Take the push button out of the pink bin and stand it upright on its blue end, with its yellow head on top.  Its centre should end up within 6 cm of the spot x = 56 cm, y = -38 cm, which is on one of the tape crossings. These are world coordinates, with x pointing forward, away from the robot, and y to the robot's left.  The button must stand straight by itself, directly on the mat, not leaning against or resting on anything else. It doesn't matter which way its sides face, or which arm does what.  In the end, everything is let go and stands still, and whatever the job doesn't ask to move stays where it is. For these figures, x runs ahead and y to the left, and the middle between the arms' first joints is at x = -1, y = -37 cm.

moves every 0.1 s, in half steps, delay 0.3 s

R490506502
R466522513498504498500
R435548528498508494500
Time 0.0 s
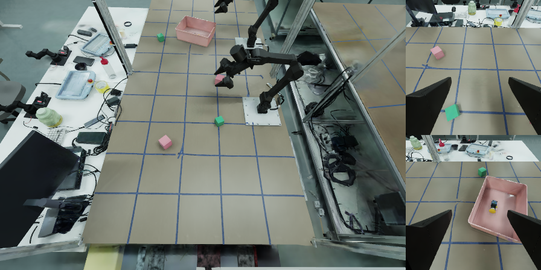C562 R526681625422563500501501600085 L522681437422563498498500600087

R411576540498512494500
R397600553496514492500
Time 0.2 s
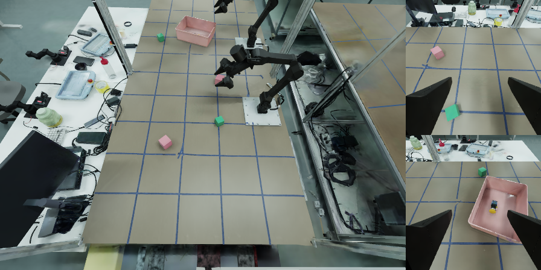C562 R523683625422563500501501600085 L522681437422563498498500600086

R396622565494516492500
R404636573494518492500
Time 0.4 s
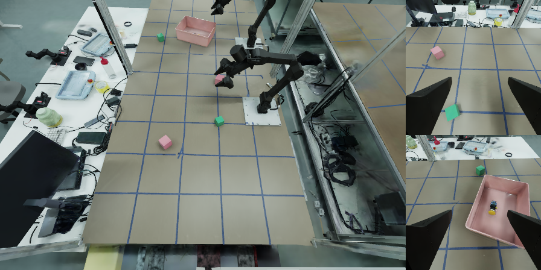C562 R514690629424565503505502600085 L522681437422563498498500600086

R420644574494516492500
R440640572494516492500
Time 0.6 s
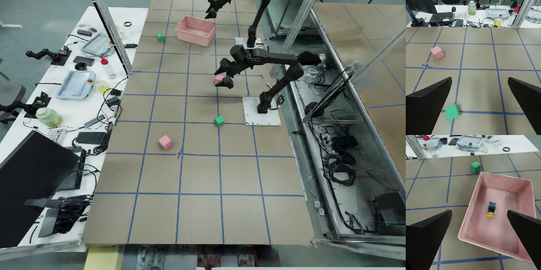C562 R504703635426568506511504599085 L522681437422563498498500600086

R460628561496514494500
R475602547496510496500
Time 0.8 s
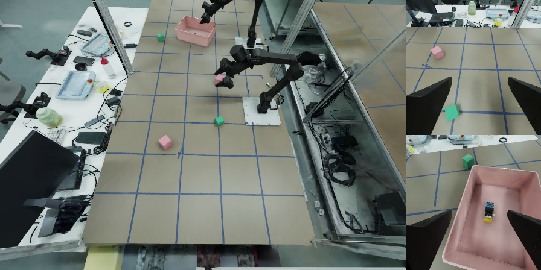C562 R495717643429570509517505598085 L522681437422563498498500600086

R489562530498506496500
R496522512
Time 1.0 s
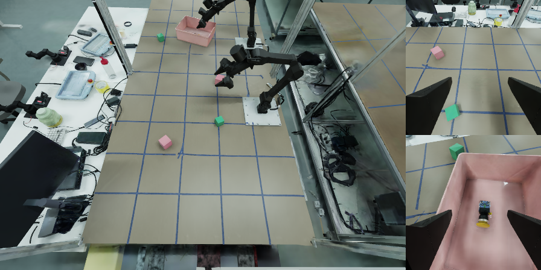C562 R491731649431572511522507597085 L522681437422563498498500600086

R498502502
hold
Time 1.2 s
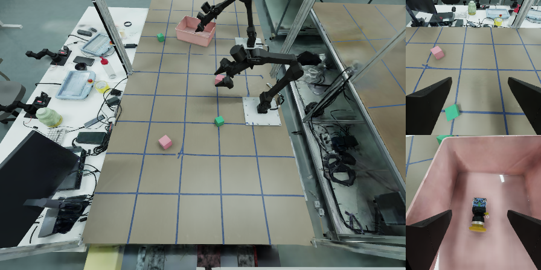C562 R490737652432572512524507597085 L522681437422563498498500600086

hold
hold
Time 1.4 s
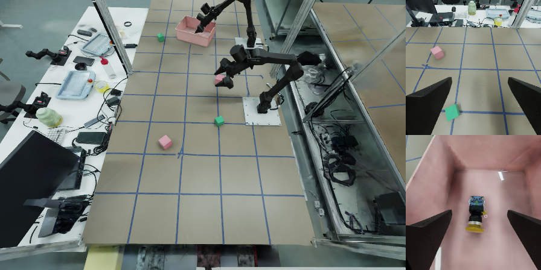C562 R490739653433573512525508597085 L522681437422563498498500600086

hold
R494510504
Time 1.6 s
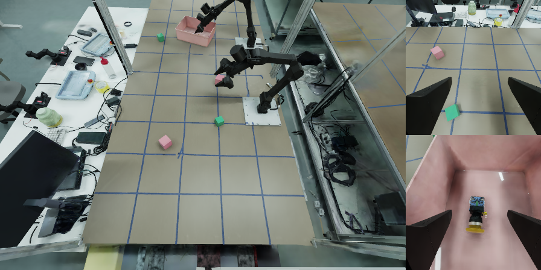C562 R489739653433573512525508597085 L522681437422563498498500600086

R488520506498502502500
R484526506
R484524506498504502500
R486524504
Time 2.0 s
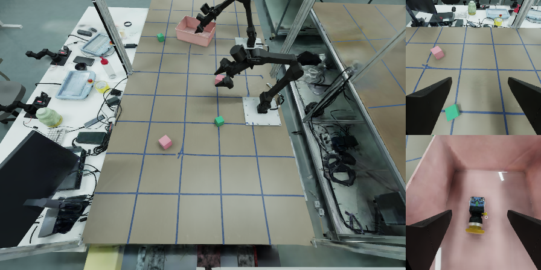C562 R488741653432573512525508596085 L522681437422563498498500600086

R490518502
R488516502
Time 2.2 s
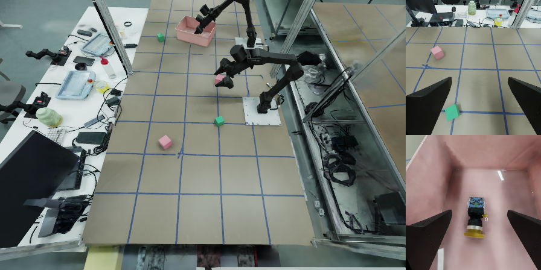C562 R487743654432573512526509596085 L522681437422563498498500600086

R486516502
R486516502
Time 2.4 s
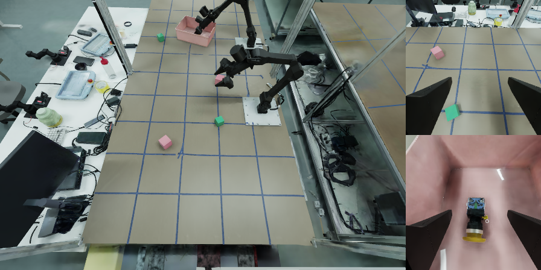C562 R486745654432572512527510596085 L522681437422563498498500600086

R490516504
R490514504
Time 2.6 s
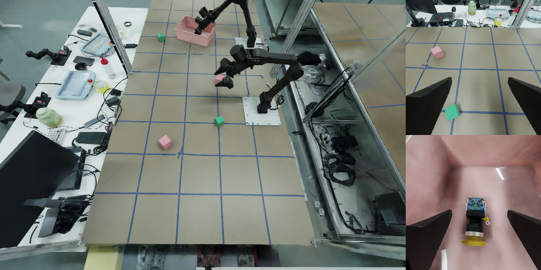C562 R485747654432572512527510596085 L522681437422563498498500600086

R492510500
R492508500500502500488
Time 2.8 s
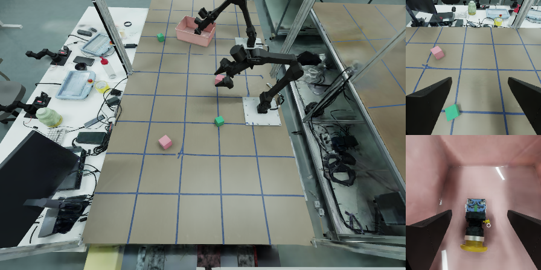C562 R484749655432572512527509596085 L522681437422563498498500600086

R492508502500502500488
R494510502
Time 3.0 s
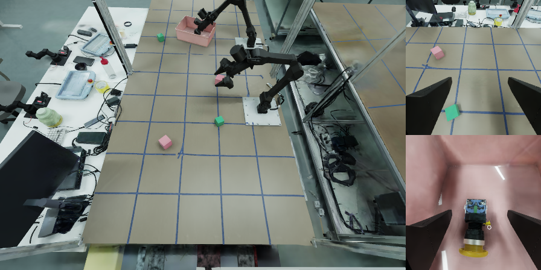C562 R483750655432572512527509596085 L522681437422563498498500600086

R498506500500500500460
R498500498500500500460
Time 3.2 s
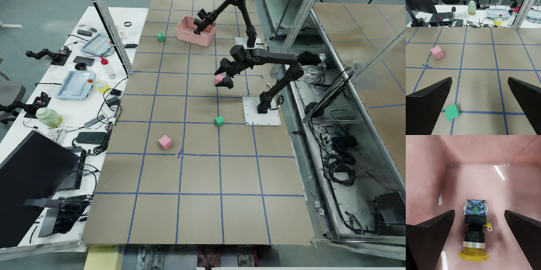C562 R482751655432572513528509596069 L522681437422563498498500600086

R500500500500500500460
R500500500500498500463
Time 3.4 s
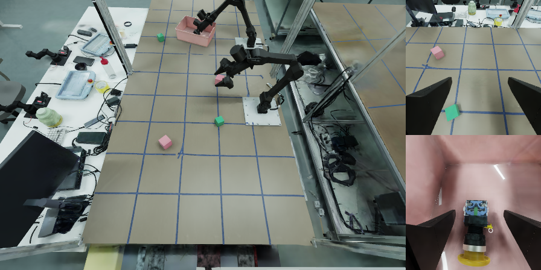C562 R482752655432572512528509596059 L522681437422563498498500600086

R500500500500500500467
R500500500500500500467
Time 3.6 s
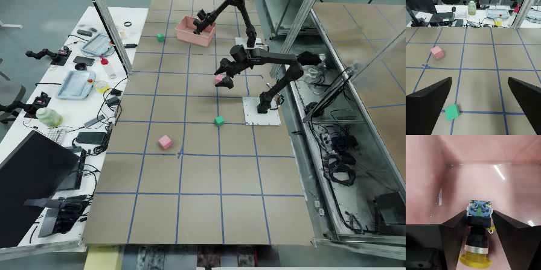C562 R482752655432572512528509596036 L522681437422563498498500600086

R500500500500500500467
R506490500
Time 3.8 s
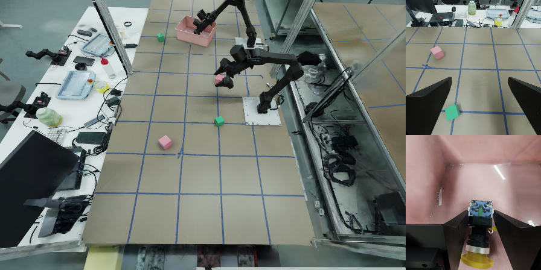C562 R482752655432572513528509596034 L522681437422563498498500600086

R514482498
R518476495
R516476496
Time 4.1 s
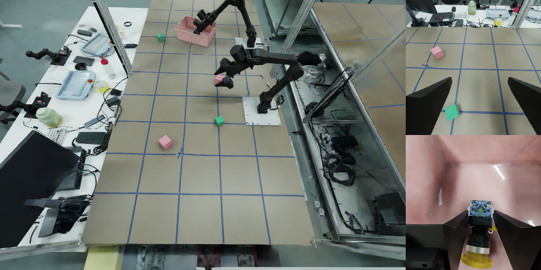C562 R482752655432573512528509596034 L522681437422563498498500600086

R508488498
R502496500
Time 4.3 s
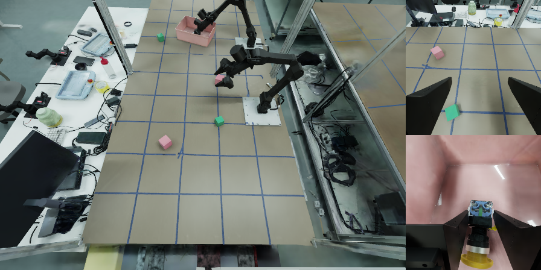C562 R484749654432572512528509596034 L522681437422563498498500600086

hold
hold
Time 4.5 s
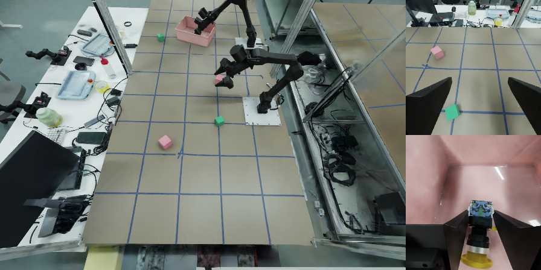C562 R485747654432572512528509596033 L522681437422563498498500600086

R500488500502496500490
R500460500510488498490
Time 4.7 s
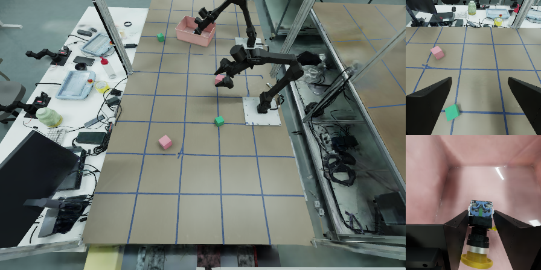C562 R485747654432572512528509596033 L522681437422563498498500600086

R502424500522480495490
R508394500530472495490
R518378495532466493490
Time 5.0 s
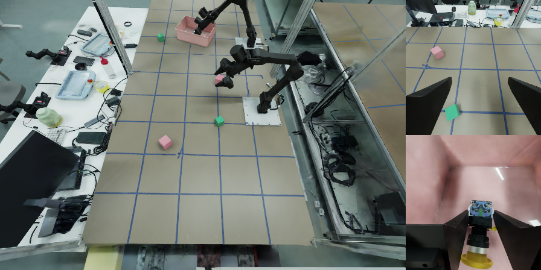C562 R485745654433573512525507597033 L522681437422563498498500600086

R528376493534464493490
R534384491532468495490
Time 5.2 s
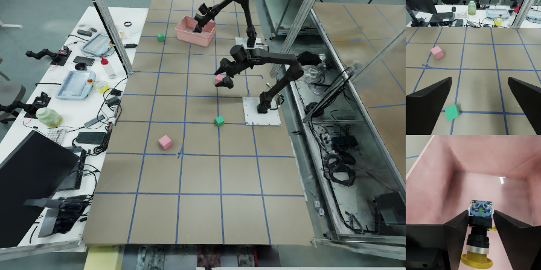C562 R485734654432573513515497599033 L522681437422563498498500600086

R534408491526474495490
R524444495516484496490
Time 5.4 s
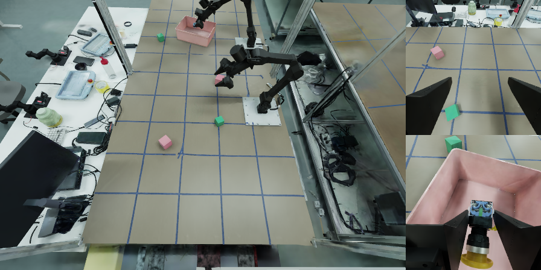C562 R488722654433573513503485599033 L522681437422563498498500600086

R510478498506492498490
R502496500
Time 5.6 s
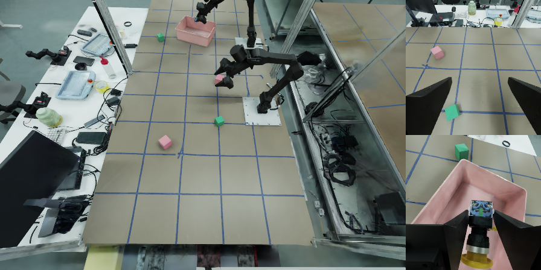C562 R491711653432572513492476597033 L522681437422563498498500600086

hold
hold
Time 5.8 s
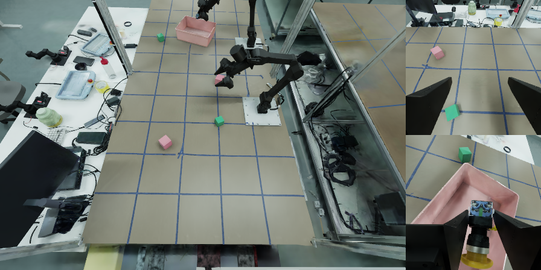C562 R492709653432573513489473596033 L522681437422563498498500600086

hold
R500500498
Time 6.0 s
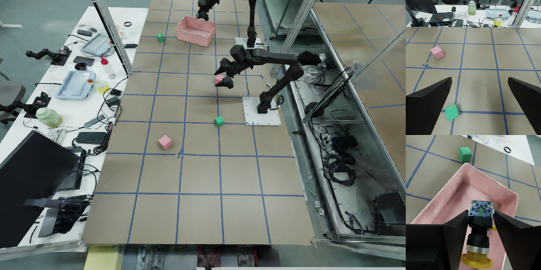C562 R492709653432573513489473596033 L522681437422563498498500600086

R496502494504496500490
R492502488508490498490
R486504482512486498490
R481506477514482498490
R477508473518478495490
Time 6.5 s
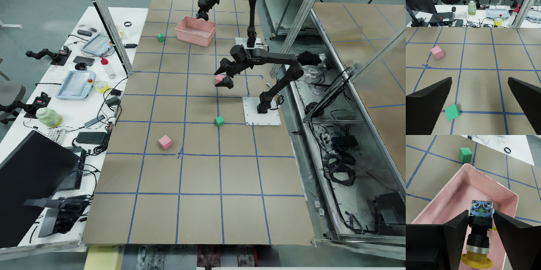C562 R492709652432572512487472595033 L522681437422563498498500600086

R473508467522472495490
R469510461526468495490
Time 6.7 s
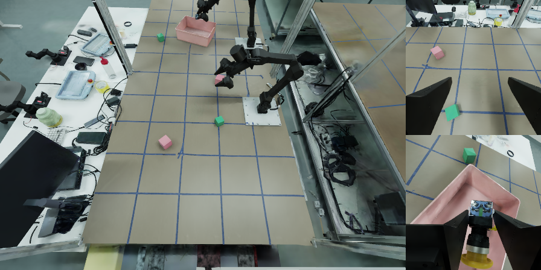C562 R490709649432572512480467592033 L522681437422563498498500600086

R469512457528466495490
R467514451532464495490
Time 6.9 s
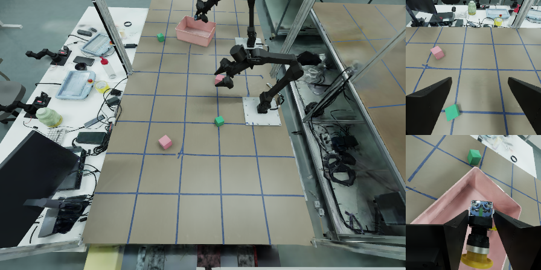C562 R487710646432573510471461587033 L522681437422563498498500600086

R464516443534460495490
R464516437536456495490
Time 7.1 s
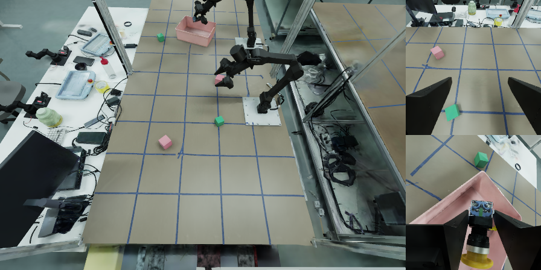C562 R484711642432573509460454579033 L522681437422563498498500600086

R464516433536454497490
R464520429538452497490
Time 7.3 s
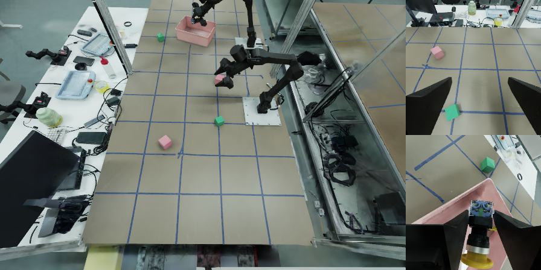C562 R481713636432573508449446567033 L522681437422563498498500600086

R466522425540452497490
R468522419542450497490
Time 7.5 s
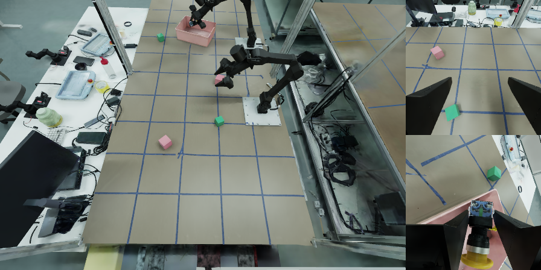C562 R477715629432573505439439551033 L522681437422563498498500600086

R472524415544448497490
R473526411544446499490
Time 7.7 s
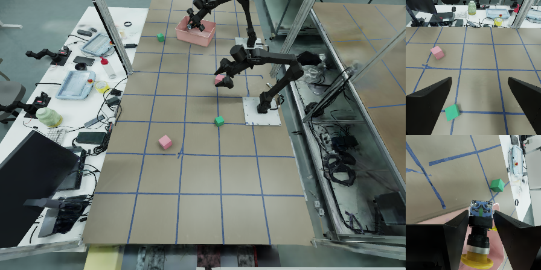C562 R474717624432573504433435536033 L522681437422563498498500600086

R477530407544446499490
R479528407544446501490
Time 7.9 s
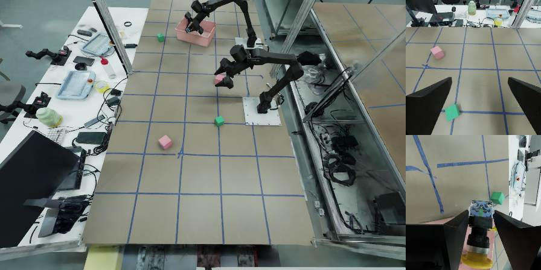C562 R471719615432573502427433514033 L522681437422563498498500600086

R483528404546446501490
R489530404546446503490
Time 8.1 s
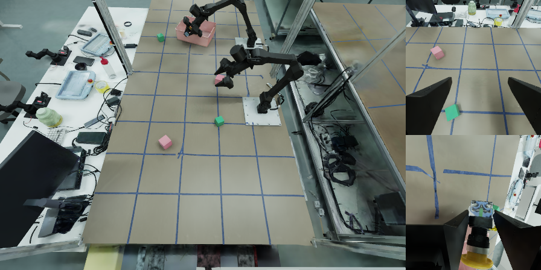C562 R468723604432574500428433483033 L522681437422563498498500600086

R493530402544446503490
R497532402542448503490
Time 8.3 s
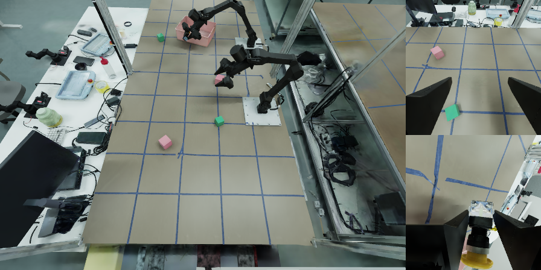C562 R467726594432573498434437459033 L522681437422563498498500600086

R499530404542450505490
R505530406542450505490
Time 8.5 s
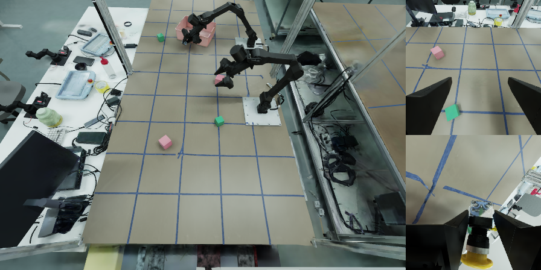C562 R466729584432573496444445438033 L522681437422563498498500600086

R507530410540452505490
R512530414538454505490
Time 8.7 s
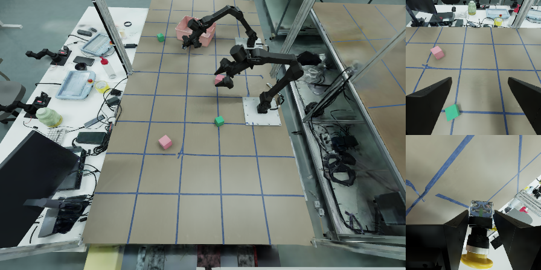C562 R466731577432573494454451426033 L522681437422563498498500600086

R514528418536456507490
R516528422536458507490
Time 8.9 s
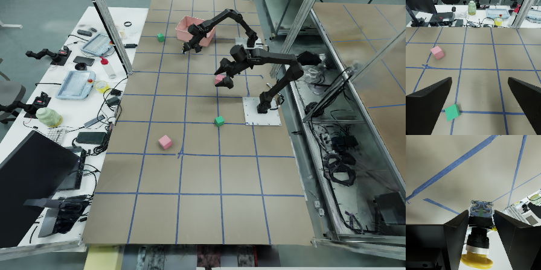C562 R467735567432573493469462413033 L522681437422563498498500600086

R518526425534460507490
R518524431530464505490
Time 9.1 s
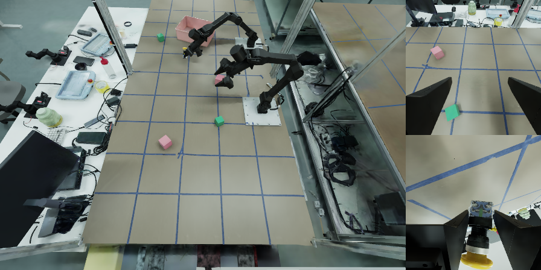C562 R468738558432573491485474405033 L522681437422563498498500600086

R518524439526468505490
R517520448524472505490
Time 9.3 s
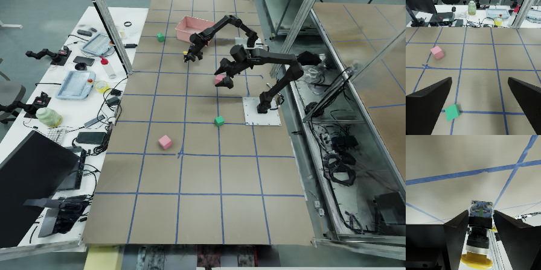C562 R471741549432572489503488401033 L522681437422563498498500600086

R515518456520476505490
R513514462516480504490
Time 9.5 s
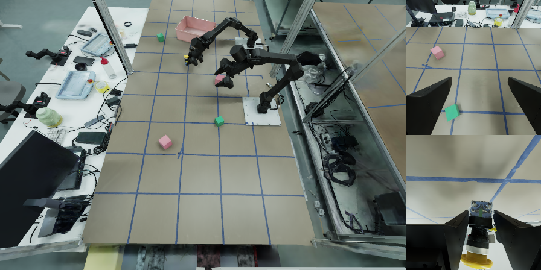C562 R473744542432572487516497401033 L522681437422563498498500600086

R511512472514484504490
R509508478510488504490
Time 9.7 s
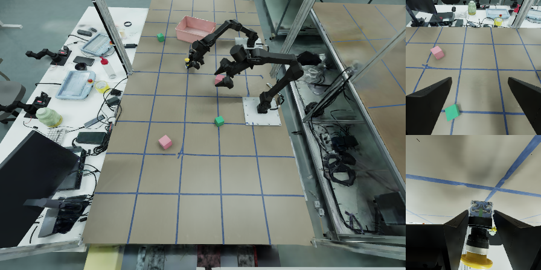C562 R474745539432572487522503403033 L522681437422563498498500600086

R506506488506492502490
R502502496
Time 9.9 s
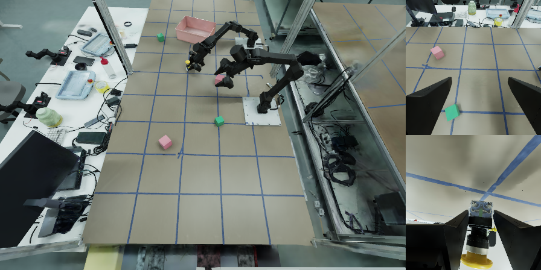C562 R476747534432572486530509405033 L522681437422563498498500600086

hold
hold
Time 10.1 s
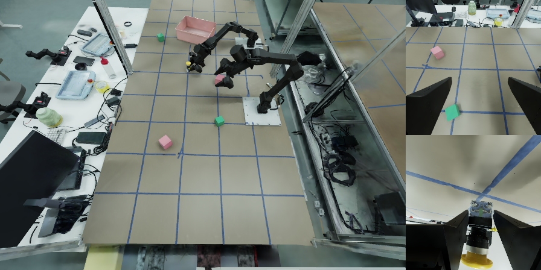C562 R476747533432571485533512406033 L522681437422563498498500600086

hold
hold
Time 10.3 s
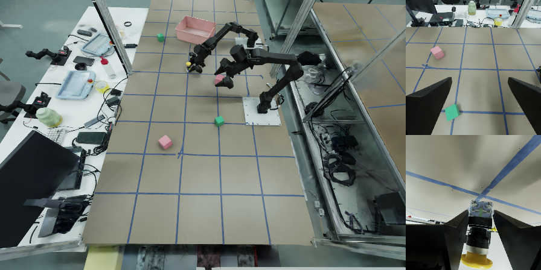C562 R476748533432572485533512406033 L522681437422563498498500600086

R500506500
R498510500
R500512500
R502512500
R500510500502500500490
R500510500
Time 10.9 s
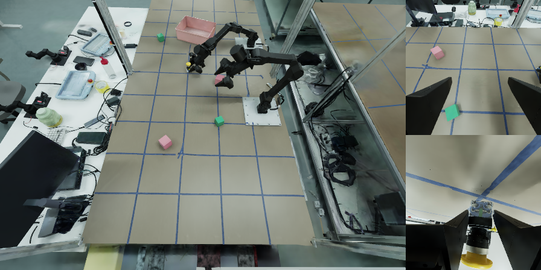C562 R476749533432572485533512406033 L522681437422563498498500600086

R500508500
R500506500
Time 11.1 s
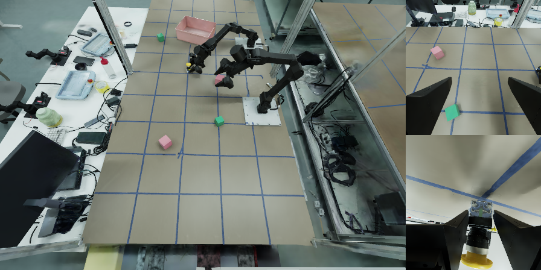C562 R476750533432572485533512407033 L522681437422563498498500600086

R500506498
R500508498
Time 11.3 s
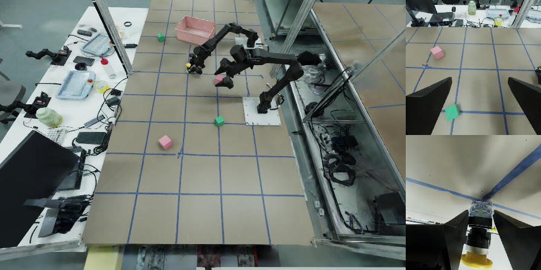C562 R476751533432572486533513407033 L522681437422563498498500600086

R500508498
R500508502
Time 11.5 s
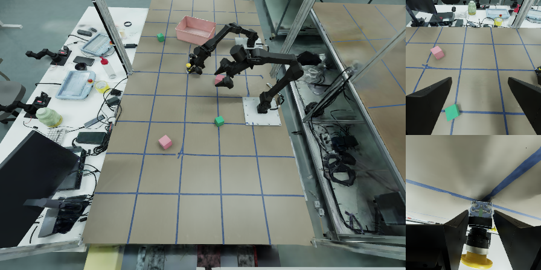C562 R476751533432572486533513407033 L522681437422563498498500600086

R500506502
R500506500
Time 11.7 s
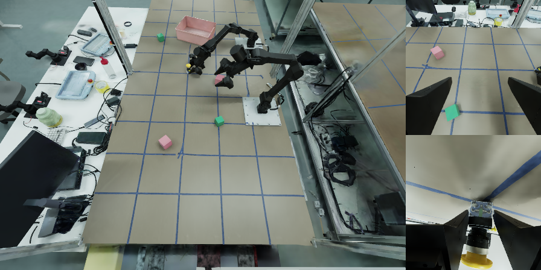C562 R476752533432572486533513407033 L522681437422563498498500600086

R500504498
R500504500500498498537
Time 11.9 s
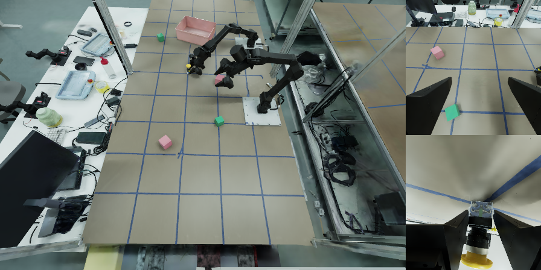C562 R476753533432572486533513407033 L522681437422563498498500600086

R502504500502498498537
R502502500500500500534
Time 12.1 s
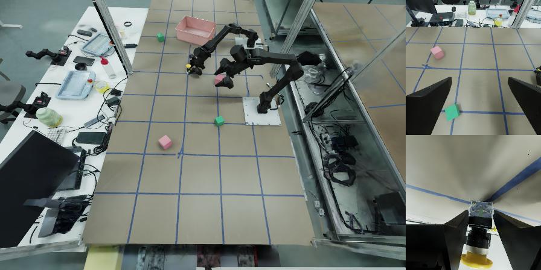C562 R476753533432572486533513407033 L522681437422563498498500600086

R500500500500500500513
hold
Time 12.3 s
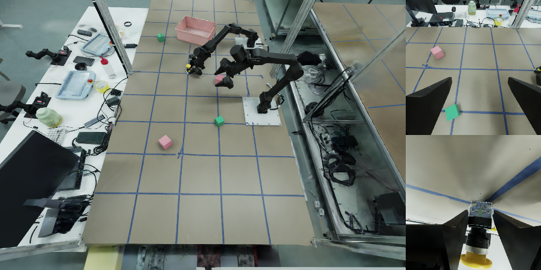C562 R476753533432572485534513407056 L522681437422563498498500600086

hold
hold
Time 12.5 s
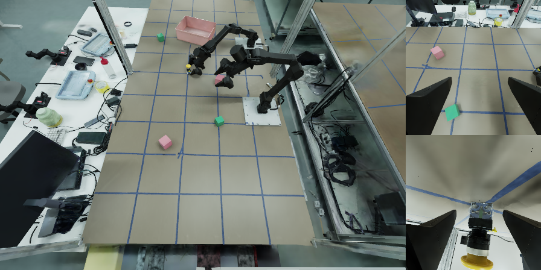C562 R476754533432572485534513407071 L522681437422563498498500600086

hold
hold
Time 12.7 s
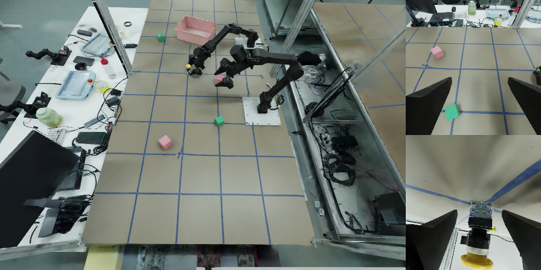C562 R476753533432572485534513407068 L522681437422563498498500600086

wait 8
R508490500
R532460501
R560426504
R582404514
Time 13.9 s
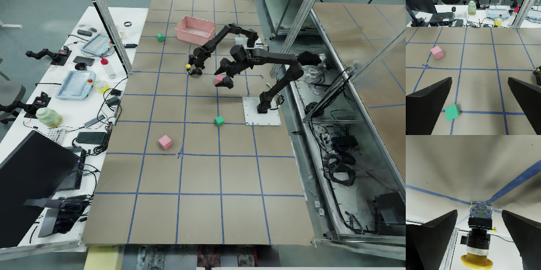C562 R477753533433572486534513407068 L522681437422563498498500600086

R591406521
R585426526
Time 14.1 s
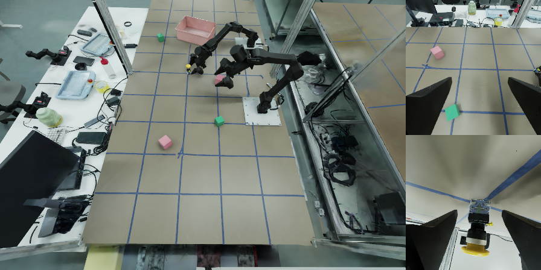C562 R480749534433573486534513407068 L522681437422563498498500600086

R557456520
R524482509
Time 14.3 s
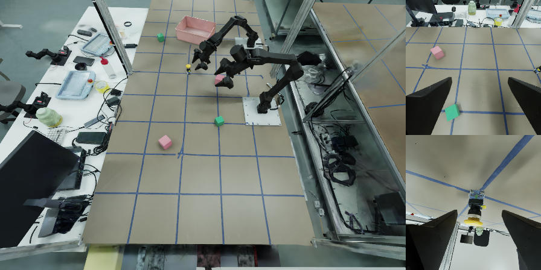C562 R489738535432572485534513407068 L522681437422563498498500600086

R504498504
hold
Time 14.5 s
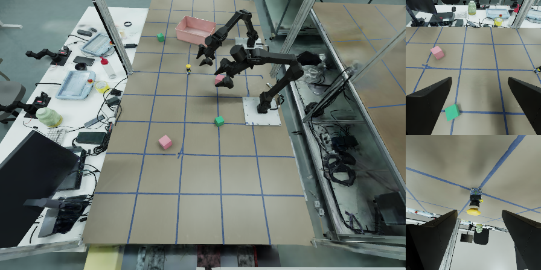C562 R498730537432572485535513407068 L522681437422563498498500600086

hold
hold
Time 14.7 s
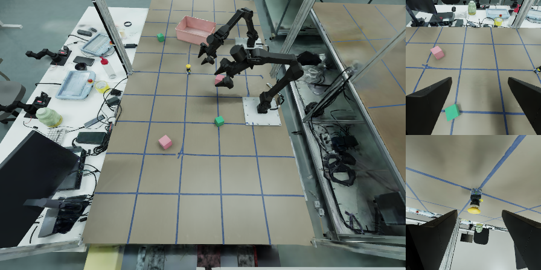C562 R498730538432572485534513407068 L522681437422563498498500600086

hold
hold
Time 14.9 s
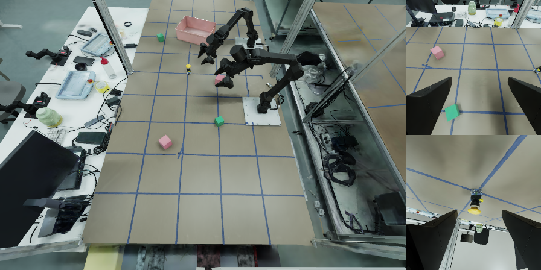C562 R498730538432572485534513407068 L522681437422563498498500600086

hold
hold
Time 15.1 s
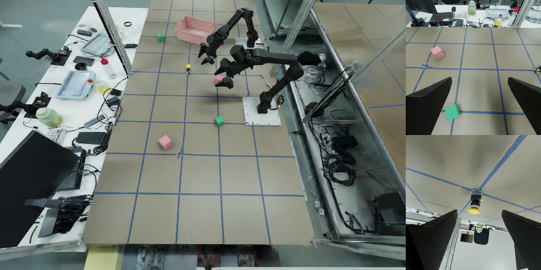C562 R498730538432572485534513407068 L522681437422563498498500600086

hold
hold
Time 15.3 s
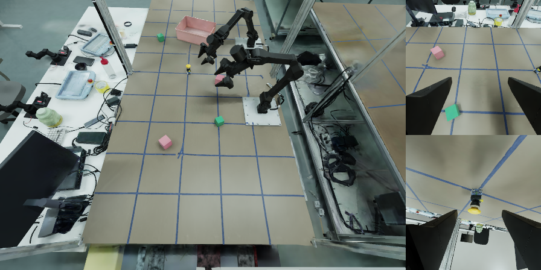C562 R498730538432572485534513407068 L522681437422563498498500600086

hold
hold
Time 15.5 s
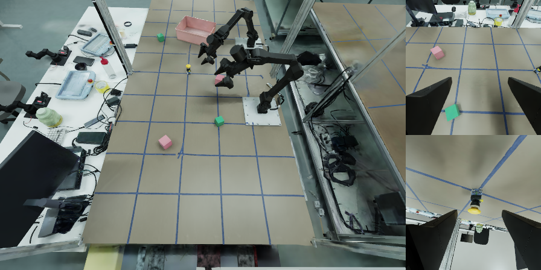C562 R498730538432572485534513407068 L522681437422563498498500600086

hold
hold
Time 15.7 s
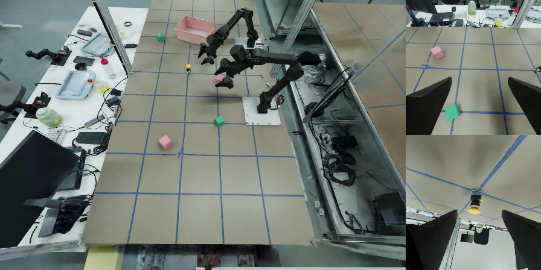C562 R498730538432572485534513407068 L522681437422563498498500600086

hold
hold
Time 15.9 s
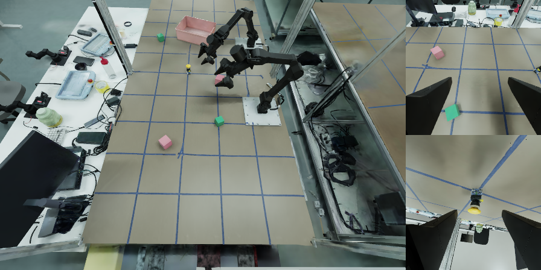C562 R498730538432572485534513407068 L522681437422563498498500600086

done
